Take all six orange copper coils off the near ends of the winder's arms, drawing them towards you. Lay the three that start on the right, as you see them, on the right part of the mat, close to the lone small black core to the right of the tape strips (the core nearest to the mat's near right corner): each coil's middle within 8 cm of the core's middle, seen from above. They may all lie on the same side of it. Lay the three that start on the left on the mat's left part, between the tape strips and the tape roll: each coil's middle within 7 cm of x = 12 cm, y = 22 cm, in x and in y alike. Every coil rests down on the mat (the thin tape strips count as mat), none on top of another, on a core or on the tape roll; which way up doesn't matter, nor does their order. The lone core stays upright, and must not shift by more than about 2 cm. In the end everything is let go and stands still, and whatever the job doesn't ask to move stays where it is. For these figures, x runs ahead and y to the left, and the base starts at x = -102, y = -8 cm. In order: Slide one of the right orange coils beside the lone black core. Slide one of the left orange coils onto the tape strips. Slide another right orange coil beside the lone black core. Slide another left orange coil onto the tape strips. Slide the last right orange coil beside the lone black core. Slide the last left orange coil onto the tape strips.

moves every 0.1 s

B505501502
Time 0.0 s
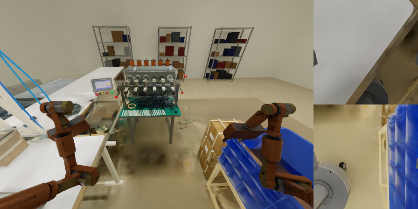C532 R612634352498597523600502500084e628638300 L382632355496597524576487564084e402638308 E500532

R501502498 L498501500 B510502501
R501502498 L498501500 B514503500
B517504500
R500501498 B518505500
B519505500
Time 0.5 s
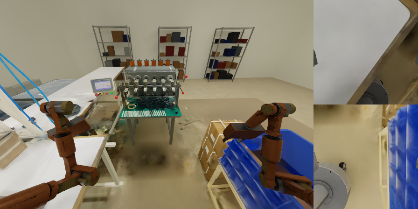C532 R613630353498597523600502500084e630634301 L383627356496597524576487564084e403634309 E500532

B519505500
B519505500
B519504500
B519504500
B518504500
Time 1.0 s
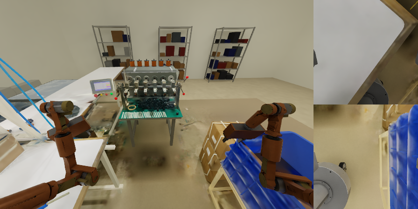C532 R607631351498597522600502499084e623635299 L377628356496597524576487564084e397635309 E500532

B518505500
B518505500
B519505500
B519505500
B519505500
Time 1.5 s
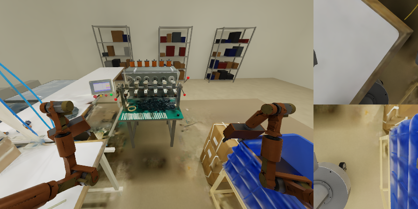C532 R613632353498597522600502499084e630635301 L384629356496597524576487564084e403635310 E500532

B519505500
B518505500
B518505500
B518505500
B519504500
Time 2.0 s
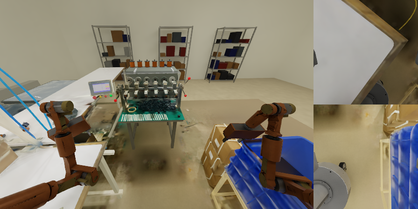C532 R612637353498597522600502500084e629640301 L382634354496597524575487565084e402640308 E500532

B519504500
B519504500
B519505500
B518505500
B518505500
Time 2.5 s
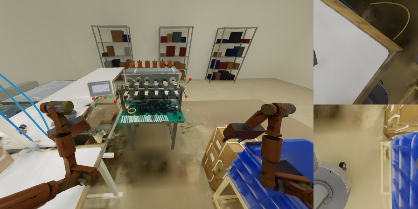C532 R614633355498597522600502499084e630636302 L385630358496597524576487564084e404636312 E500532

B518505500
B519505500
B519505500
B519505500
B519505500
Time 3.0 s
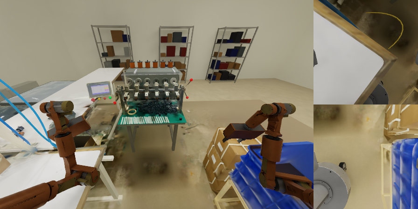C532 R612632356498597522600502500084e628636304 L382629358496597524575487564084e402636312 E500532

B519505500
B519505500
B519504500
B518504500
B518504500
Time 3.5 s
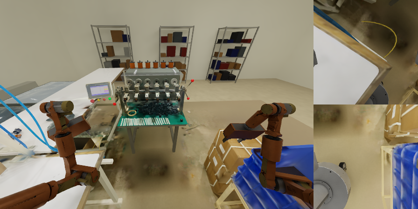C532 R614632354498597522600502500084e631636301 L384629355496597524575487564084e404636309 E500532

B518505500
B518505500
B519505500
B519505500
B519505500
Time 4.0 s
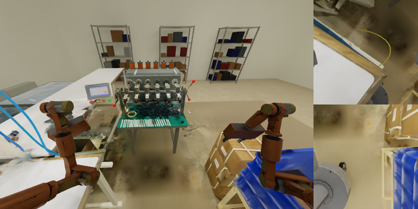C532 R614631354498597522600502499084e630635301 L384628357496597524576487564084e404635310 E500532

B519505500
B518505500
B518505500
B518505500
B519504500
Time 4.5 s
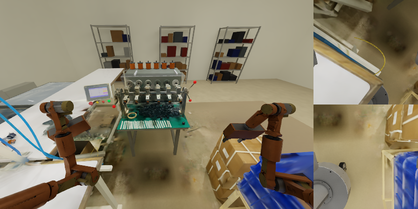C532 R614635352498597522600502500084e630638300 L384632355496597524576487564084e404638308 E500532

B519504500
B519504500
B519505500
B519505500
B518505500
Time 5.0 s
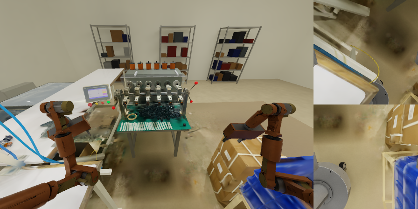C532 R614627353498597522600502500084e630630301 L384624355496597524576487564084e404630309 E500532

B518505500
B518505500
B519505500
B519505500
B519505500
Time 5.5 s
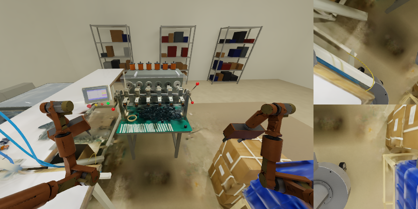C532 R611631352498597522600502500084e627634300 L381628355496597524576487564084e401634308 E500532

B519505500
B519504500
B519504500
B518504500
B513504500
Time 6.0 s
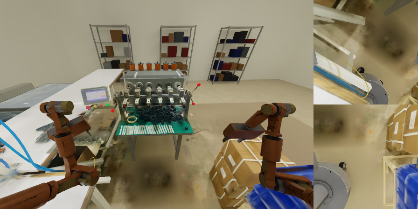C532 R611631355498597522600502499084e627635302 L381628358496597524576487564084e401634311 E500532

B509503500
hold
hold
hold
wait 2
L502498505501501501500e500499502
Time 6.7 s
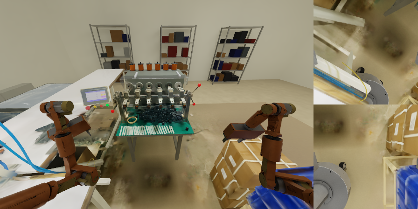C532 R613630353498597522600502500084e630633301 L384627356496597525576487564084e403633309 E500532

L509491519504504503500e500495506
L521483537507507505500e500490513
L534475551509510506500e500485519
L548468561512514508500e501480524
L562464566514516509500e502477526
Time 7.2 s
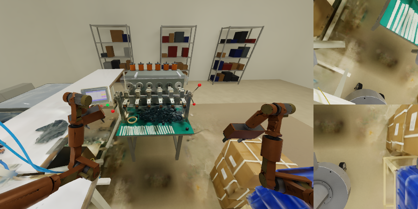C532 R613630353498597522600502500084e630633301 L398617377491592539586487549084e404628316 E500532

L575465565514516508500e503473528
L586468560513517508500e503469529
L593475552512517508500e504466529
L594484544511516507500e505465527
L588495536509514506500e505464525
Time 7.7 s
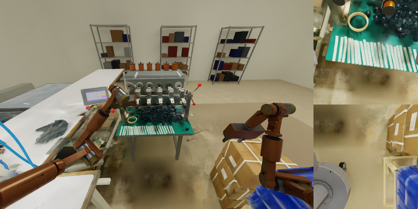C532 R613630353498597522600502500084e630633301 L451603409496577563599493515084e406609332 E500532

L578505530507511506500e506464523
L566512526505509505500e507464521
L552516524504506504500e506467517
L538517523503503503500e506470514
L524515522502501502500e505474512
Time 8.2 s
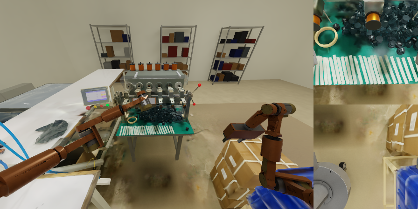C532 R613630353498597522600502500084e630633301 L480611422498572569600499503084e409593341 E500532

L515514519502501502500e503479509
L508509514e502485506
L504505509e502491503
L501501504e501496501
hold
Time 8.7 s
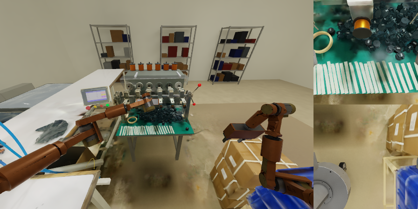C532 R613630353498597522600502500084e629633301 L483615428498571570600501502084e410586344 E500532

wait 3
R498500505e499499502
R493499518503500501500e494499506
R485498534506501502500e487498510
R476497549508501502500e481496516
R469496561510501502500e477494519
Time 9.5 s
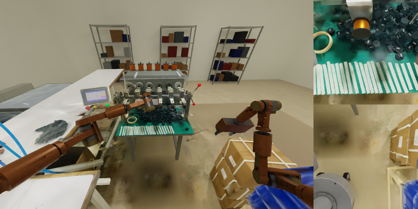C532 R606629370496595532600505498084e623632306 L483614428498571570600501502084e410586344 E500532

R463494569512501501500e473492522
R459491573513500500500e471490523
R455488573514499500500e469488524
R453485571514499499500e469486522
R452483566514499498500e470485521
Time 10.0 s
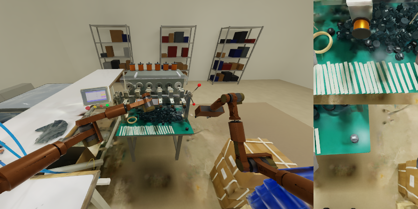C532 R583623408497584555600504500084e608626317 L483614428498571570600501502084e410586344 E500532

R454482558514498498500e472486518
R457482549513498497500e475487515
R463483540511498497500e479488513
R472486528508498498500e485491509
R483492515505499499500e491495505
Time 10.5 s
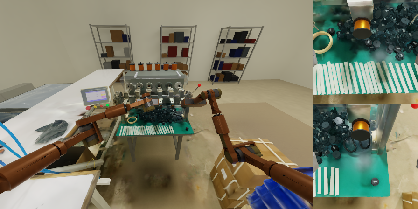C532 R564615430498571570600500503084e597620324 L483614428498571570600501502084e410586344 E500532

R493497506e497498501
hold
hold
hold
hold
R500502503500500500493 L500503504501499500493
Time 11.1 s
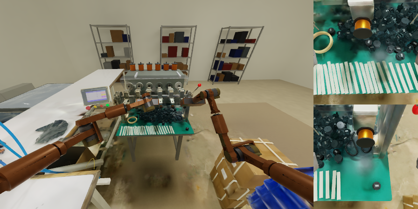C532 R564615431498570571600500503082e597619325 L483615428497571570600501503082e410586344 E500532

R500505507500500500493 L499505507501499500493
R500508509500500500490 L499507509500500500490
R499509510500500500491 L499508511500500500491
R499509509 L499507510
R499508508500500500492 L499506509500500500491
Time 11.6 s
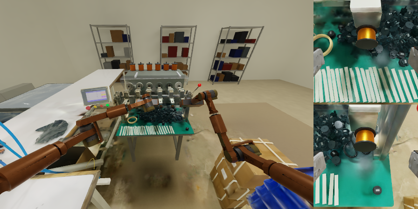C532 R563619436498571571600499503068e596619325 L482618434497570571600500504069e411586344 E500532

R500507508500500500492 L499506509500500500492
R500506508 L499506508
R499506507 L500505507
R499505506500500500492 L500504506500501500491
R500505505500500500492 L500504506500501500491
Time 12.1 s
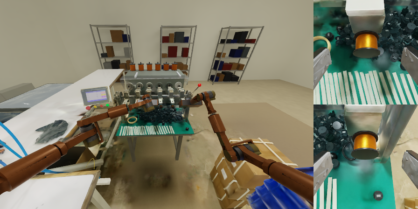C532 R563623439498571571600500503057e596619325 L482621438497570571600500504058e412586344 E500532

R500504505 L499504506
R500504504 L498504504
R500503504500500500492 L500503504500500500492
R499503504500500500492 L500503504500500500492e501494502
R499503503e494500499 L500502504e500494502
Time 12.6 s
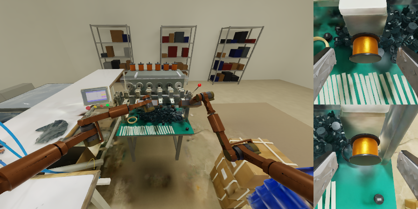C532 R563624442498570571600499503049e596618326 L482623439498571571600500503051e412586344 E500532

R500503503e494500499 L499501504
R499503502 L499502503
R499502502 L499502503
R500502503 L500502502
R500502503 L500501502
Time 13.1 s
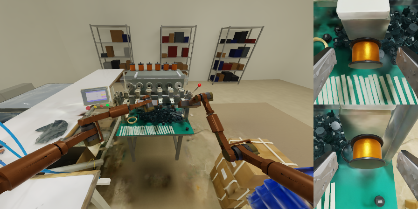C532 R563626443498571571600499503049e594618325 L482624441497571571600500503050e413585344 E500532

R500501502 L500501502
R500501501 L499501502
R499502501 L500501502
R499502502 L500501502
R500501502500500500492 L500501502500500500491
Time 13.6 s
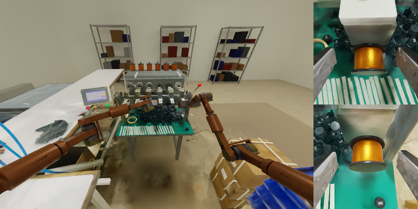C532 R563627444498571571600499503049e594618326 L481624442497570571600500504050e413585344 E500532

R500501502500500500492 L500501502500500500491
R500502502 L499501501
R500502502 L500501501
R500501502 L500502502e500494502
R499501501 L500501502e500494502
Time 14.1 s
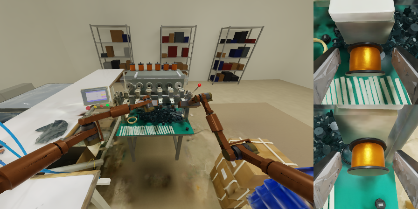C532 R562628445498571571600499503042e594618326 L482626443498571571600500503043e414584344 E500532

Re494500499 L499499502
R500500501500499500468 L499500501500500501468
R500501500500499500468 L500500500500500500468
R500500500500500500485 L501499500500500500485
R499500500500500500485 L499500500500500500485
R500500500500500500485 L500500500500500500485
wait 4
R500500496 L500500496
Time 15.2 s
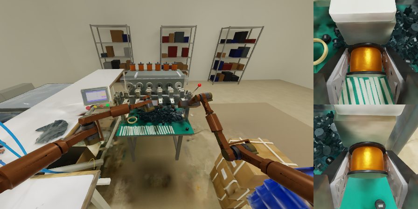C532 R563627445498570571600500503025e593618326 L482626443497571570600501503026e414584344 E500532

R500500492 L500500492
R500501489 L499500489
R500501487 L500501487
R501504488 L496504488
R502505490 L494506489
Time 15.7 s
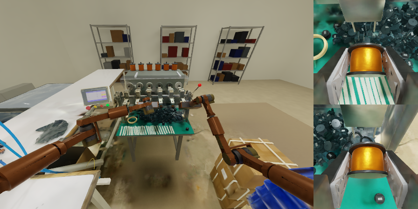C532 R563627440498570572600500504025e594621322 L482626437498570571600501502026e410586344 E500532

R501506491 L493508489
R501505493 L494507491
R502507495 L492508495
R502510497 L490510498
R502511498 L489511499
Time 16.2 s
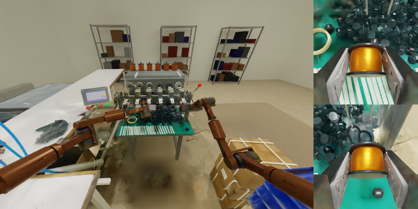C532 R565632437498570571600499503025e595625319 L478630434498571571600501503026e405590343 E500532

R502510499 L490511499
R502510500 L490511500
R502510500 L490511500
R502510500 L490511499
R502510500 L490510500
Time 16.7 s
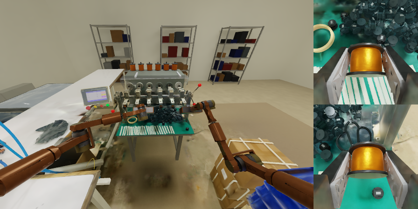C532 R565637436498570571600499503025e596627317 L473636434498571571600501503026e401593342 E500532

R501510500 L490510500
R502510500 L490511500
R502511501 L490512500
R502510501 L490510499
R502510500 L490510499
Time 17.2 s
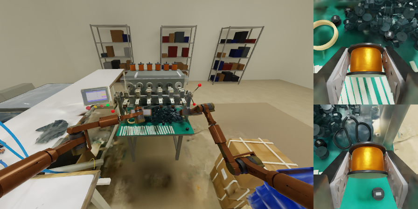C532 R566642437498570571600499504025e597628315 L468641434498571571600501503026e396596340 E500532

R502510500 L490511500
R502511501 L490511500
R502510501 L489511500
R502510500 L489511500
R502510501 L490511500
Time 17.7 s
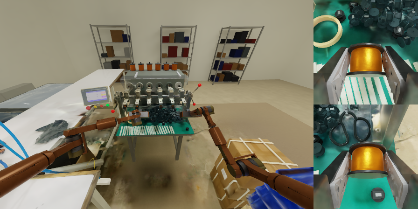C532 R567647437498570571600499504025e598630313 L463646434498571571600501503026e392599339 E500532

R502511501 L490510500
R502510501 L490510500
R502510501 L490510501
R502510502 L490511502
R502510502 L490511502
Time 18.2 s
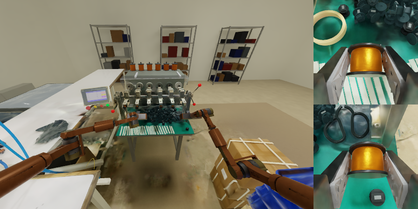C532 R568652438498570571600500504025e599631312 L459651435498571571600500503026e389601337 E500532

R502510502 L490511502
R502510501 L490510502
R502510502 L490510502
R502510503 L490510503
R501510502 L490510503
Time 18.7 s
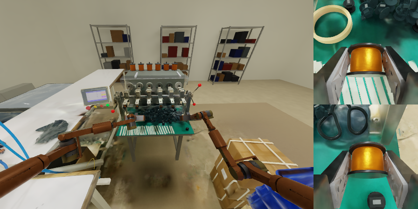C532 R569658439498570571600500503025e599631311 L454656436498571571600500503026e386603336 E500532

R501509502 L490510503
R502509502 L490510503
R502510503 L491509504
R502510503 L491510505
R502509503 L491510504
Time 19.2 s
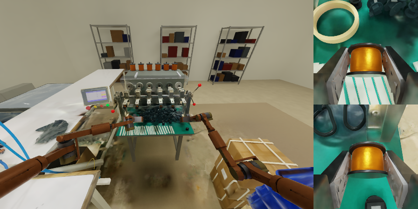C532 R570663440498570571600500503025e600631311 L449661438498571571600500503026e384604335 E500532

R502510503 L491509504
R502510503 L490509505
R502509503 L490510505
R501509503 L491510505
R501509503 L491509504
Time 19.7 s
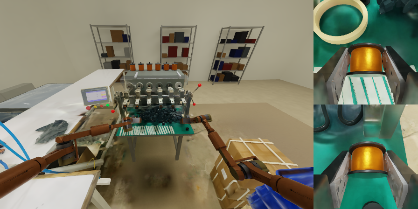C532 R571669442498570571600500503025e600631311 L444667441498571571600500503026e382606334 E500532

R502510503 L491509504
R502510503 L491510505
R501510502 L492510505
R501509503 L493511504
R501510503 L495512503
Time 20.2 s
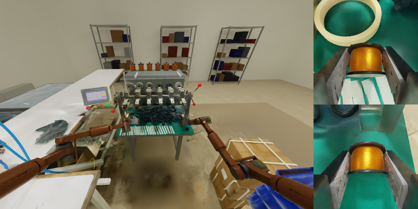C532 R572675443498571571600500503025e600631311 L439672444497570571600500504026e382607333 E500532

R500510502 L495513503
R500509502 L496513503
R500510503 L498512503
R500513503 L499513503
R500510502 L500510502
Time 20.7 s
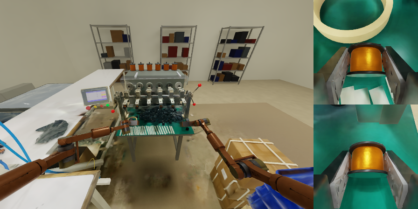C532 R573680445498570571600500503025e600630312 L437678446497571571600501503026e385608332 E500532

R500505501 L500506500
R500502500500500500514 L500503500500500500514
R500501500500500500513 L499501500500500500513
hold
hold
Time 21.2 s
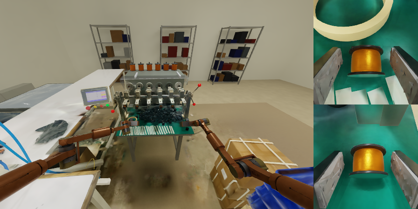C532 R572681445498570571600500503039e600630313 L437680446497571571600501503040e385608332 E500532

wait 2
R500494498 L500494498
R500489496 L500489496
R499487496 L499488496
R499486496 L499487496
R499487496 L499488497
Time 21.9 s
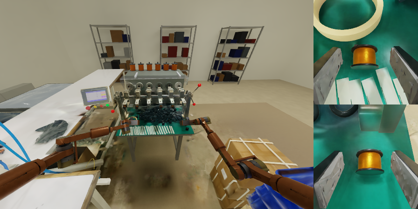C532 R572675444498570571600500504039e600631311 L439675444498571571600500503040e382608332 E500532

R499488496 L500489497
R497488496500500500506 L501489496500500500504
R495488497500500500506 L502489495
R494488497 L502489495
R494488497 L501490496
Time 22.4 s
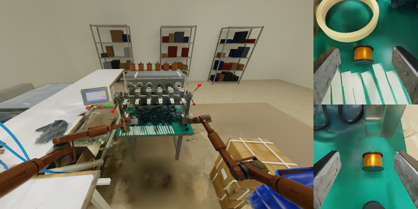C532 R570669441498570571600499504044e600632311 L440669441498571571600500503043e379606332 E500532

R493489497500500500506 L502490495500500500507
R491489497500500500506 L503489494500500500507
R491489496 L503489494
R492489497 L503490495
R492489497 L504490495
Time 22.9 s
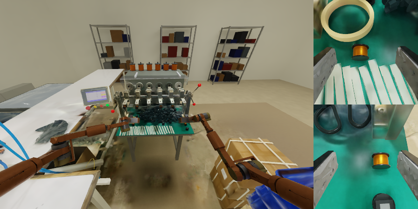C532 R567664440498570571600499503050e598632311 L441664439498571571600500502049e377605333 E500532

R491489497 L504490495
R491489497 L503489495
R492490498 L503490495
R492490498 L503490496
R492489498 L504489496
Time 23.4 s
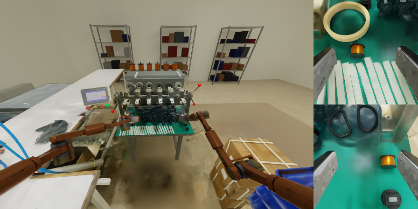C532 R563658438498570571600499503050e595631311 L443659436498571571600501502049e376604333 E500532

R491488498 L504488496
R491489498 L503489497
R492489498 L503489498
R492489498 L504489497
R491489499 L504489497
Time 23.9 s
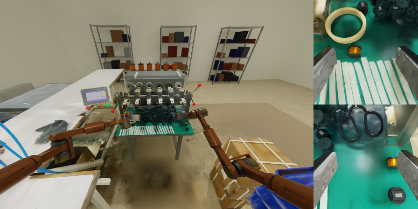C532 R558653437498570571600499503050e592630312 L445653434498571571600500503049e376603335 E500532

R491488499 L504488498
R492489498 L503489498
R492489499 L503489499
R491489499 L504488499
R491488500 L504487499
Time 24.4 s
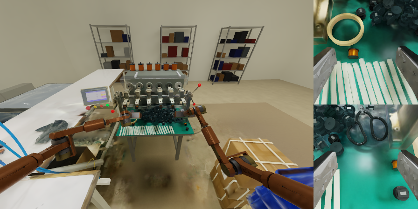C532 R554646436498570571600499503050e589628314 L447646433498571571600500503049e377600336 E500532

R492489500 L504488499
R491488500 L504488499
R491488499 L504488500
R491488500 L504488500
R492489500e500494507 L504488500
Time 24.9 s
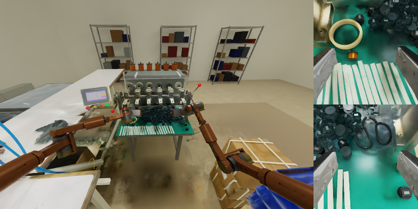C532 R549640436498570571600499504050e586625316 L449640433497571571600500503049e378598338 E500532

R492489500e501494507 L504489500
R491488500 L504488500
R491488500 L504488500
R491489499 L504488500
R492489499 L504488500
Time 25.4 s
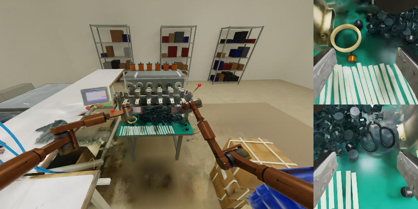C532 R545635435498570571600499504050e584622319 L450634433497571571600501503049e379595340 E500532

R492489500 L504488501
R491488500 L504488500
R491489500 L504488500
R491489500 L504489500
R492489500e500493507 L504488500
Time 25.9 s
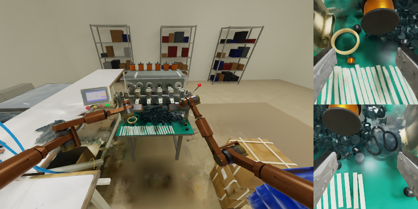C532 R540629435498570571600499504050e581619321 L452628433497571571600501503049e381592341 E500532

R492488500e500493508 L504488500
R491488499 L504488500
R493490500 L504490500
R494492500 L503491501
R496496500 L502495500
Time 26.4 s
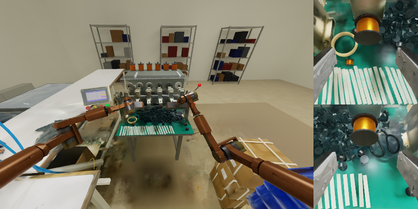C532 R536624435498570571600499504050e580616324 L454622433497570571600501503049e383589343 E500532

L501498500
hold
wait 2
R500501504 L500502504
R500502507 L500503507
R500502505 L499502505
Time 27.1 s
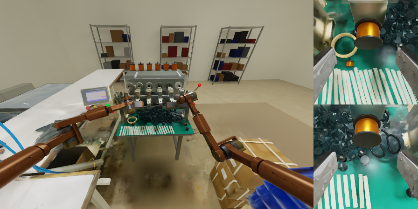C532 R536625436498571571600499504050e579616325 L454623434497571571600501504049e383589343 E500532

R500501505500500500495 L500501505
R500502507500500500495 L500502506
R499502507 L500502505
R499501505 L500502504
R500501504 L500501504500500500494
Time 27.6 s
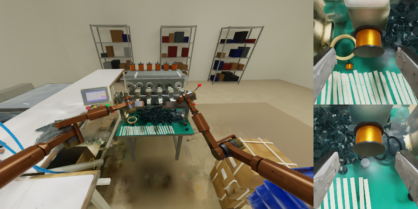C532 R536625439498571571600499504046e579614326 L454624437497571571600501504048e384589343 E500532

R500501505 L500501504500500500494
R500501505 L501501504
R500501504 L500501504
R499501503 L500501503
R499501503 L500501503
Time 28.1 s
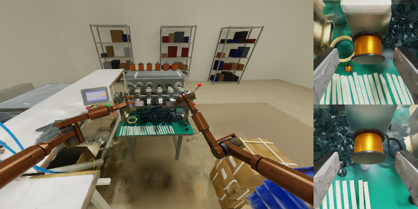C532 R536626441498571571600499504046e579613327 L454624439497571571600501504045e385588344 E500532

R500500503 L500501502
R500500503 L500501502
R500501502 L500500502
R500501502 L500500502
R500501502 L500501502
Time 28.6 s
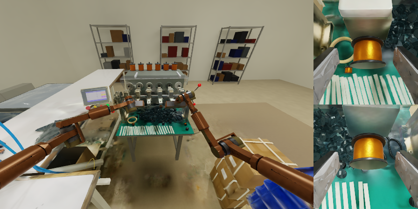C532 R536627443498571571600499504046e579612327 L454625440497571571600501504045e386588344 E500532

R500500502
R499500502500500500495 L500500502
R499501502500500500495 L500501502
R500501502 L500501502
R500500502 L500500502
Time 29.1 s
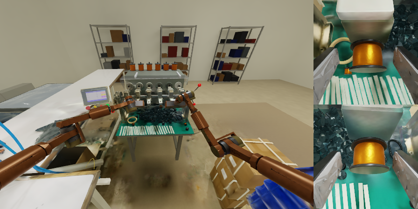C532 R535627444498571571600499504042e579612328 L454625441497571571600501504045e386588344 E500532

R500500503 L500501502
R500501503 L500501503
hold
R500500500500500500468 L500500500500500500466
R500500500500500500468 L500500500500500500466
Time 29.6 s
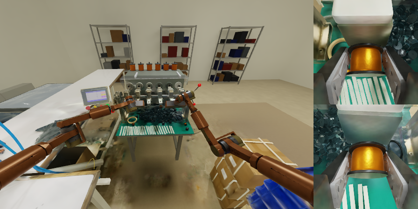C532 R536627444499571571600498504025e579611328 L454625442497571571600500503026e387588344 E500532

R499499500500500501485 L500500500500500500485
R500500500500500500485 L500500500500500500485
R500500500500500500485 L500500500500500500485
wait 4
R500500496 L500499496
R500500492 L500500492
R500501489 L500500489
R501501487 L500500487
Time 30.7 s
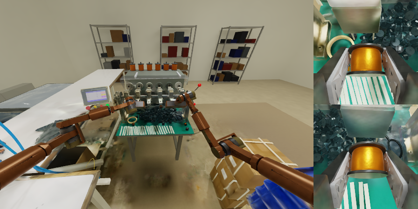C532 R536626442498570571600500504025e579613327 L456625438498571571600500502026e386589343 E500532

R502503488 L497504488
R503506489 L495507489
R504507490 L495509489
R504507491 L496508491
R505508494 L494509495
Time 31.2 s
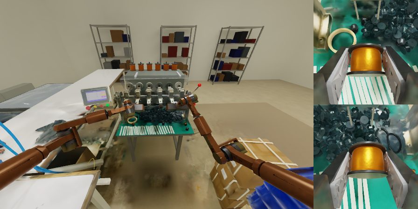C532 R537628437498570571600500503025e581618323 L454628433498571571600500502026e382592341 E500532

R505510497 L492511498
R506512498 L491512499
R506511499 L492511500
R506511500 L492512500
R506512500 L492512500
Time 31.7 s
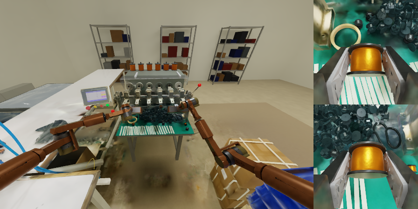C532 R540635435498570571600500503025e583621320 L450635432498571571600500503026e378596339 E500532

R506511500 L492512500
R505511500e509504499 L492511500
R506511500e510504499 L492512500
R506511500 L492512500
R506511500 L492511500
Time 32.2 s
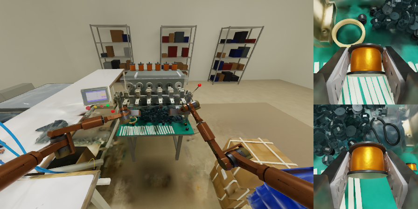C532 R543640435498570571600500504025e587623319 L446640432498571571600500502026e375598337 E500532

R506511499 L492511500
R506511499 L492512500
R506512500 L492512500
R506512500 L492512500
R506511500 L492512501
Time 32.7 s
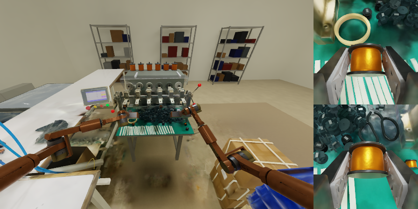C532 R546646435498570571600500503025e589626316 L442647433498571571600500502026e372601335 E500532

R505511500 L492512501
R505511500 L492511501
R506511499 L492511502
R506511499 L492512503
R506511500 L492512502
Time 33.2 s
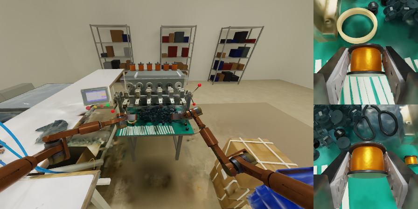C532 R549652435498570571600500503025e592628314 L438653434498571571600500503026e370603333 E500532

R506511500 L492511502
R506511500 L492511503
R506511500 L492511504
R506511500 L493511504
R505511500 L493511504
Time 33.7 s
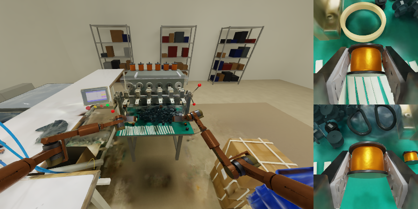C532 R552657435498570571600500503025e594630313 L434658436498571571600500503026e369604331 E500532

R505511500 L493511505
R506512499 L492510505
R506511499 L492510505
R506511500 L493510505
R506511500 L493510506
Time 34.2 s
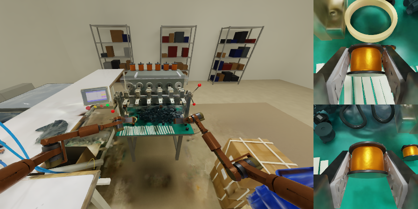C532 R555664435498570571600500503025e596631311 L430664439498571571600500503026e368605330 E500532

R506512499 L493510506
R505511500 L493510506
R505511500 L493511506
R505511500 L494511505
R505511500 L494510505
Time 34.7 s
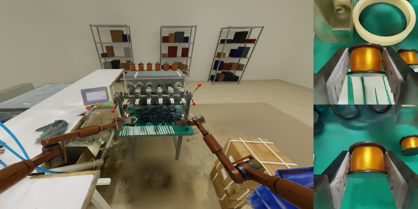C532 R558670435498570571600500503025e597633309 L425669443497570571600500503026e369606330 E500532

R504512501 L495511505
R503513501 L496512504
R503512501 L497514504
R503511501 L497513504
R501512502 L499512503
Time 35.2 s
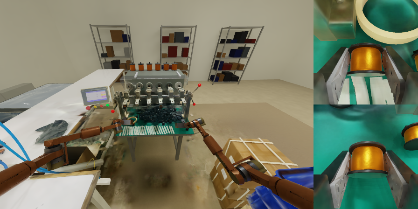C532 R559676436498570571600500503025e598633308 L423676445497571571600500503026e371608330 E500532

R500513502 L499513503
R500510502 L500510502
R500506501 L500506501
R500502501500500500514 L500502500500500500514
R500500500500500500513 L499500500500500500513
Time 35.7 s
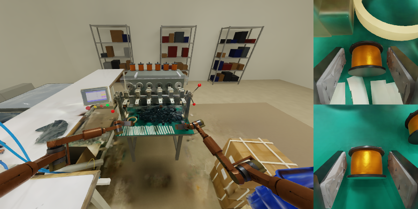C532 R560681437498571571600500503033e598633309 L423680446497571571600501503034e373609329 E500532

hold
hold
hold
hold
R500494499 L500495498
R500489497 L500489496
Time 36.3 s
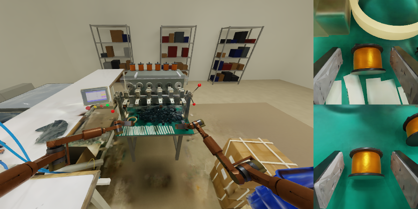C532 R560679436498570571600500503038e598633308 L425678445498571571600500502040e373608329 E500532

R499487496 L500488496
R497486497 L500489496
R497487497 L499490497
R497487496 L499489497
R497488497 L500490497
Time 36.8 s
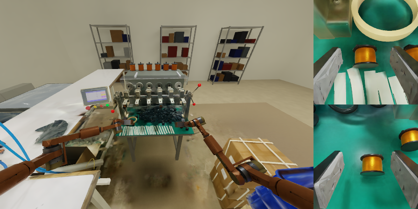C532 R558672435498570571600500503038e598634308 L425673443498571571600500502040e369607329 E500532

R494490498500500500506 L500491496500500500504
R491491499500500500506 L500490495
R489491500 L500490496
R489491500 L500491496
R489492500500500500506 L500491495500500500507
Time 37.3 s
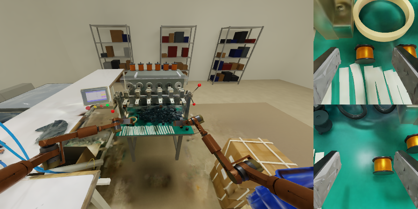C532 R554667434498571571600500503046e595633309 L425668440498571571600500502045e366606329 E500532

R489492500500500500506 L500491495500500500507
R488492500 L500491495
R488492500 L501491494
R488492500 L500492494
R488492500 L500492495
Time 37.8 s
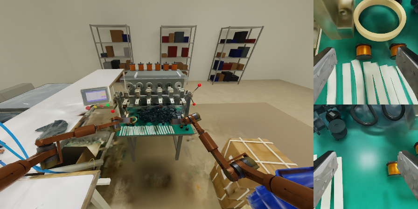C532 R548663434498570571600500503049e591631311 L425663437498571571600500502049e364605329 E500532

R488492500 L501490496
R488492500 L501490495
R488493500 L500491495
R489493500 L500491496
R489492500e498495507 L501490496
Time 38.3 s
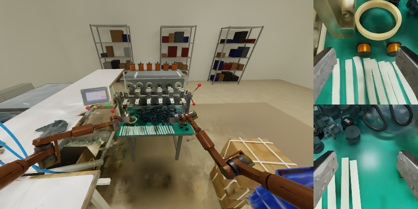C532 R541659433498570571600500503049e587629313 L426658435498571571600500502049e362604329 E500532

R488491500e498494508 L501490496
R488491501 L501490496
R489492501 L500490497
R490491500 L500490497
R489491500 L501490497
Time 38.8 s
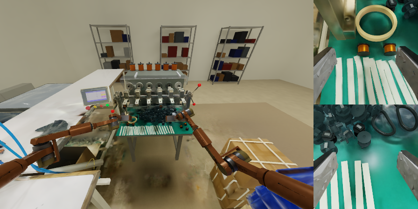C532 R536655434498570571600500503049e585626315 L426653433498571571600500502049e360602329 E500532

R489491500 L501490498
R489490500 L500489498
R489491501 L501489498
R490491501e499493508 L501489499
R490490500e499493508 L501489499
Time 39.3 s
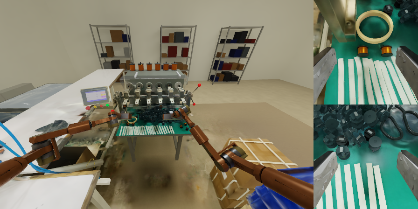C532 R529650433497570571600500504049e581623318 L427647432498571571600500503049e359600330 E500532

R490489500 L501489499
R491489500 L501490499
R491489500 L501490499
R491489501 L501489499
R491489501 L501488500
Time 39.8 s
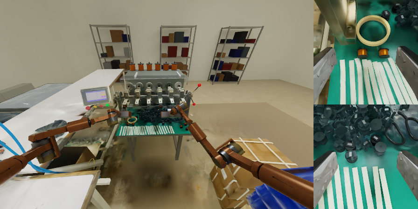C532 R525644434498570571600500504049e579620320 L427642431498571571600500503050e359598331 E500532

R491489500 L500489500
R491489500 L500490500
R491489500 L501489500
R492489501 L501489500
R491488501 L501489500
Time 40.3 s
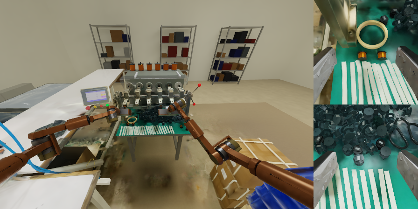C532 R521638434498570571600500504049e575616323 L428636431498571571600500503050e359596333 E500532

R491488500 L501488500
R492489500e498492507 L501489500
R492489500e498491507 L500489500
R492488501 L501489500
R491488501 L501489501
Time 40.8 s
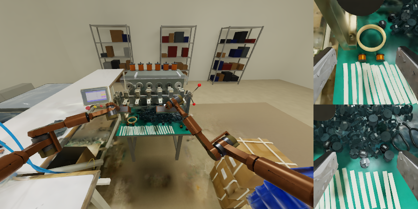C532 R517632434498570571600500503049e573612325 L428631431498571571600500503050e359593334 E500532

R492489501 L501490500
R492489500 L500489500
R492489500 L501489500
R491488501 L501489500
R491488501 L501489500
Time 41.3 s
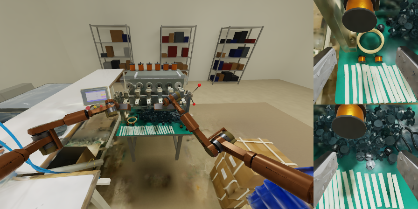C532 R512627434498570571600500503049e569608327 L428625431498571571600500503050e359591336 E500532

R492489500 L501489500
R493491500 L501489501
R494492500 L500490501
R497495500 L500494500
hold
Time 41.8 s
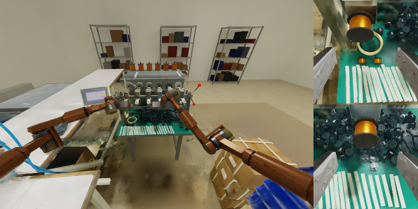C532 R509623434498570571600500504049e567605329 L429621431498571571600500503050e359589337 E500532

hold
hold
R499501504 L499501504
R499503508 L499502508
R500502506 L499502505
R500502505500500500496 L499502505
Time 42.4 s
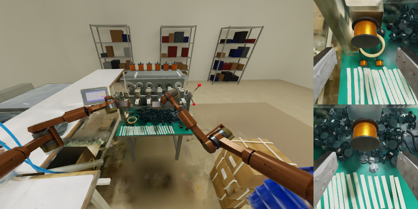C532 R509624436498571571600499503049e566604329 L427621433497571571600500503050e360589337 E500532

R500502506 L499502506
R500502506 L500502506
R500502505 L500502505
R500501505 L500501505500500500494
R500501505 L499501505500500500494
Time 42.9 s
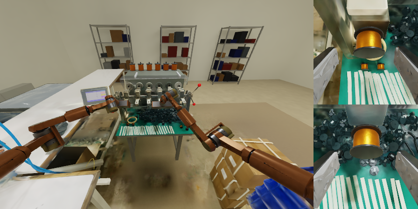C532 R509625439498571571600499503047e566602330 L426622436497571571600500503046e360588337 E500532

R500501504 L499502504
R500501504 L500501503
R500501504 L500501503
R500501503 L499501503
R499501502 L499501503
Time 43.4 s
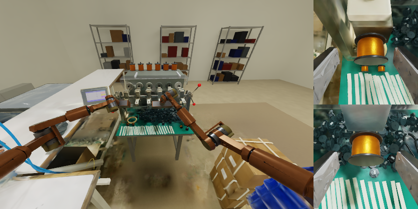C532 R509626441498571571600499503047e565601331 L426623438497571571600500503045e361588338 E500532

R499501502 L500501503
R500501503 L500500502
R500501503 L500500502
L500501502
R500500502 L500501502
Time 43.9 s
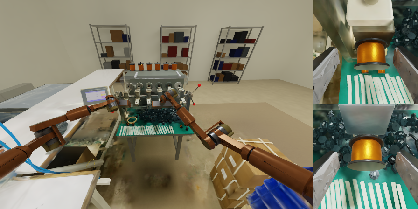C532 R509626442498571571600499503047e565600331 L426623440497571571600500503045e361588338 E500532

R500500502500500500494 L500501502
R500500502500500500494 L499501502
R500501502 L499501502
R500501502 L500500502
R499501502 L500500502
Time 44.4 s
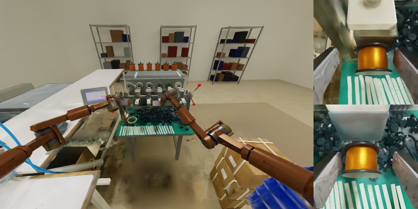C532 R509627444498571571600500503042e564599331 L426623441497571571600500503045e362588338 E500532

R499501502 L500501502
hold
R500500500500500500468 L500500501500500500466
R500500500500500500468 L500500500500500500466
R500500500500499499485 L499500500500500501484
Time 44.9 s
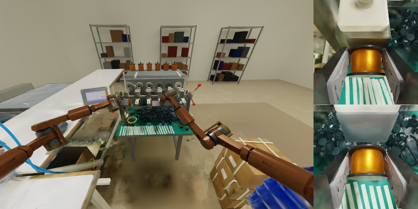C532 R508627444498570571600500503026e563599331 L427624441498571571600500503026e362588338 E500532

R500500500500499499485 L500500500500500501485
R500500500500500500485 L500500500500500500485
L500500500500500500485
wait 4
R500500496 L500500496
R501500492 L500500492
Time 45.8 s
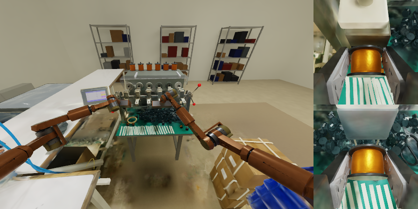C532 R509627443498571571600500504026e563600330 L427624440498571571600500503026e362588338 E500532

R501500489 L500501489
R501501487 L500501487
R502503487 L500502488
R505505488 L500504490
R505505489 L500505492
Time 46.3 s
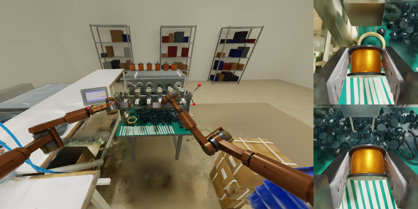C532 R510627437497570571600500503026e565606327 L428625434498571571600501502026e360590336 E500532

R507507492 L501506494
R509509494 L501508495
R509509495 L501509495
R510509497 L501510497
R510509498e513508500 L501510499
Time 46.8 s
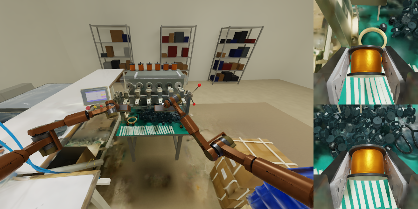C532 R514631434497570571600500504026e569612324 L427629432497571571600501503026e359592335 E500532

R510510498e514507500 L501510500
R510509499 L501510500
R510509498 L501510500
R510510498 L501510500
R510510498 L500510500
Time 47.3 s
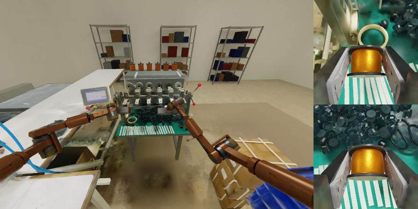C532 R520636433498571571600500503026e574616323 L427634432497571571600501503026e359595334 E500532

R510509499 L501510500
R510510499 L501510500
R510509498 L501510500
R510509498 L501510501
R510509498 L501510500
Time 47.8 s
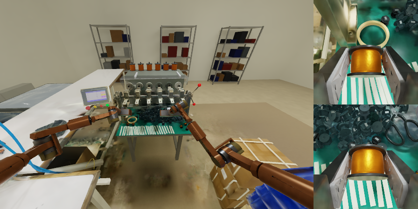C532 R525641432498571571600500503026e578620321 L428639432497571571600501503026e360597333 E500532

R511510498 L501510500
R510510499e513505499 L500510500
R509509499e513505499 L501510500
R510509498 L501510500
R510509498 L501509500
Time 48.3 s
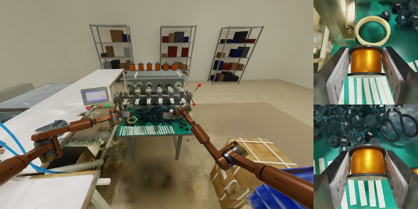C532 R530646431498571571600500503026e584623319 L428644433497571571600501503026e361599332 E500532

R510510498 L501510501
R510510498 L501510501
R510509499 L501509500
R510509499 L501510500
R510509498 L500510500
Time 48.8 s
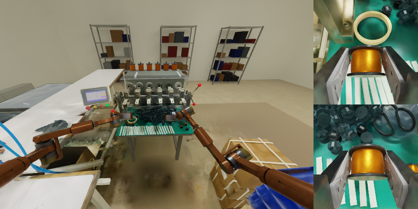C532 R536651430498571571600500503026e588626316 L429649433497571571600501503026e362601331 E500532

R510509498 L501510501
R510510498 L501510501
R510510498 L501510500
R510509499 L501509501
R510509499 L501509501
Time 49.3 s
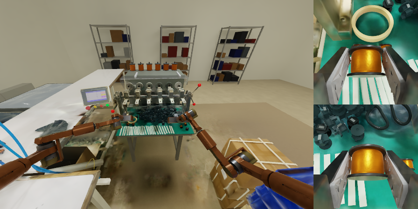C532 R540655429498571571600500504026e592629314 L429654433497571571600501503026e363603330 E500532

R510509498 L501510501
R510510498 L501511501
R510509498 L501509501
R510509498 L501509501
R510509499 L501510501
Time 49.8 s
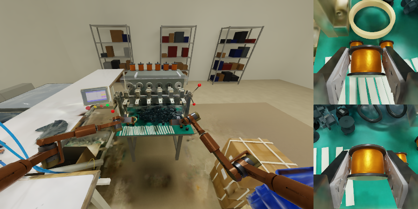C532 R546661428498571571600499504026e596632311 L429660434497571571600501503026e365605330 E500532

R510509499 L501510501
R509509498 L501509501
R510510498 L501509502
R510509498 L501510502
R510509498 L501510501
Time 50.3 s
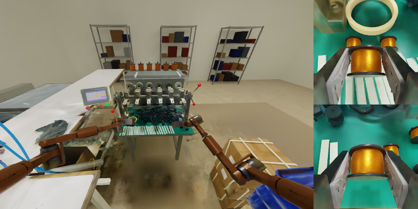C532 R551666427498571571600499504026e600634308 L430665435497571571600501503026e367607329 E500532

R510510498 L501510501
R511510498 L501510502
R510509499 L501509502
R509509499 L501509501
R509510499 L500510501
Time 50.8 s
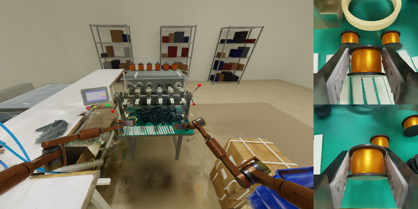C532 R556670427498570571600499504026e604635306 L430669436497571571600501503026e369608329 E500532

R508511499 L500510502
R506511500 L501509502
R505513501 L501509502
R504513501 L501509501
R502513501 L500511502
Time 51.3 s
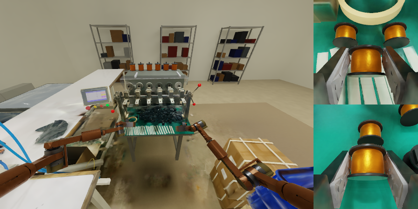C532 R559677427498571571600500504025e606636304 L430675437497571571600501503026e371610328 E500532

R500513502 L500513502
R500509502 L500510501
R500505501 L500506501
R500502501500500500514 L500502501500500500514
R500500500500500500513 L500500500500500500513
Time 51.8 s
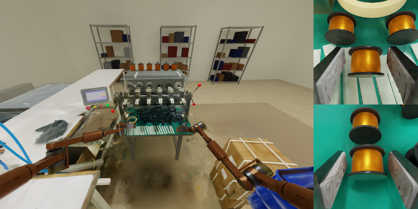C532 R561680428498571571600499504034e606636304 L430679438497571571600501503034e373611328 E500532

hold
hold
hold
hold
R500495498 L500494498
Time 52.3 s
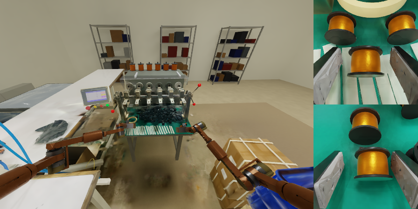C532 R560680428498570571600499504039e606636304 L431679438497571571600501503040e373611328 E500532

R499489497 L500489496
R500487496 L500487496
R500487496 L500487496
R500488496 L499488497
R500488496500500500505 L499488496500500500504
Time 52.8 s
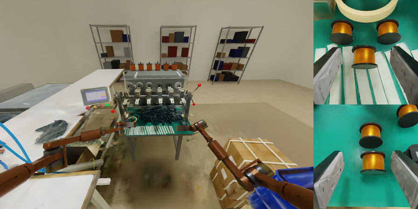C532 R559674426498570571600499504039e606637304 L432673435498571571600501503040e370610328 E500532

R500488496500500500505 L500487495
R500489496 L500488496
R500488495500500500511 L500488496500500500511
R500488494500500500511 L500487495500500500511
R500489495 L500489495
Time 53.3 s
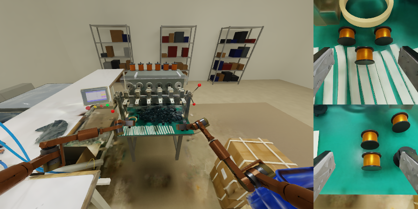C532 R559667423498570571600499504054e607637303 L432666432498571571600501502054e367608328 E500532

R500489495500500500510 L499489495500500500511
R500488495500500500510 L499488495500500500511
R500489495 L500488495
R500490496 L500490496
R501491496 L500491496
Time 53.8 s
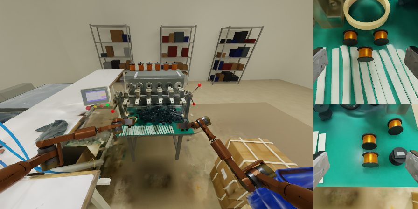C532 R559661420498570571600499504064e608637303 L432660430498571571600500502065e365606328 E500532

R500495498 L500495498
hold
hold
hold
hold
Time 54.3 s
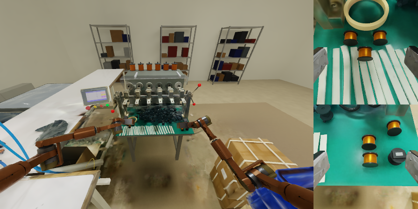C532 R559660420497570571600499504064e608637303 L432660429498571571600500502065e364606328 E500532

hold
hold
hold
hold
hold
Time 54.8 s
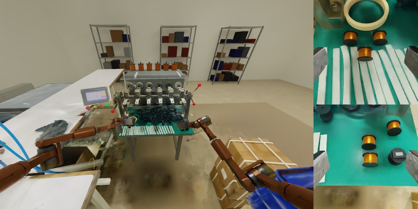C532 R559660420498570571600499504064e608637303 L432660429498571571600500502065e364606328 E500532

hold
hold
hold
hold
hold
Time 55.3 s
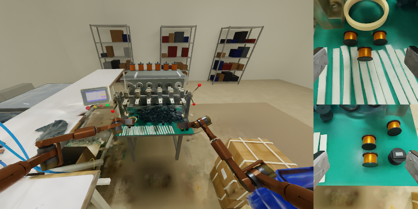C532 R559660420498570571600499504064e608637303 L432659429498571571600500502065e364606328 E500532

done
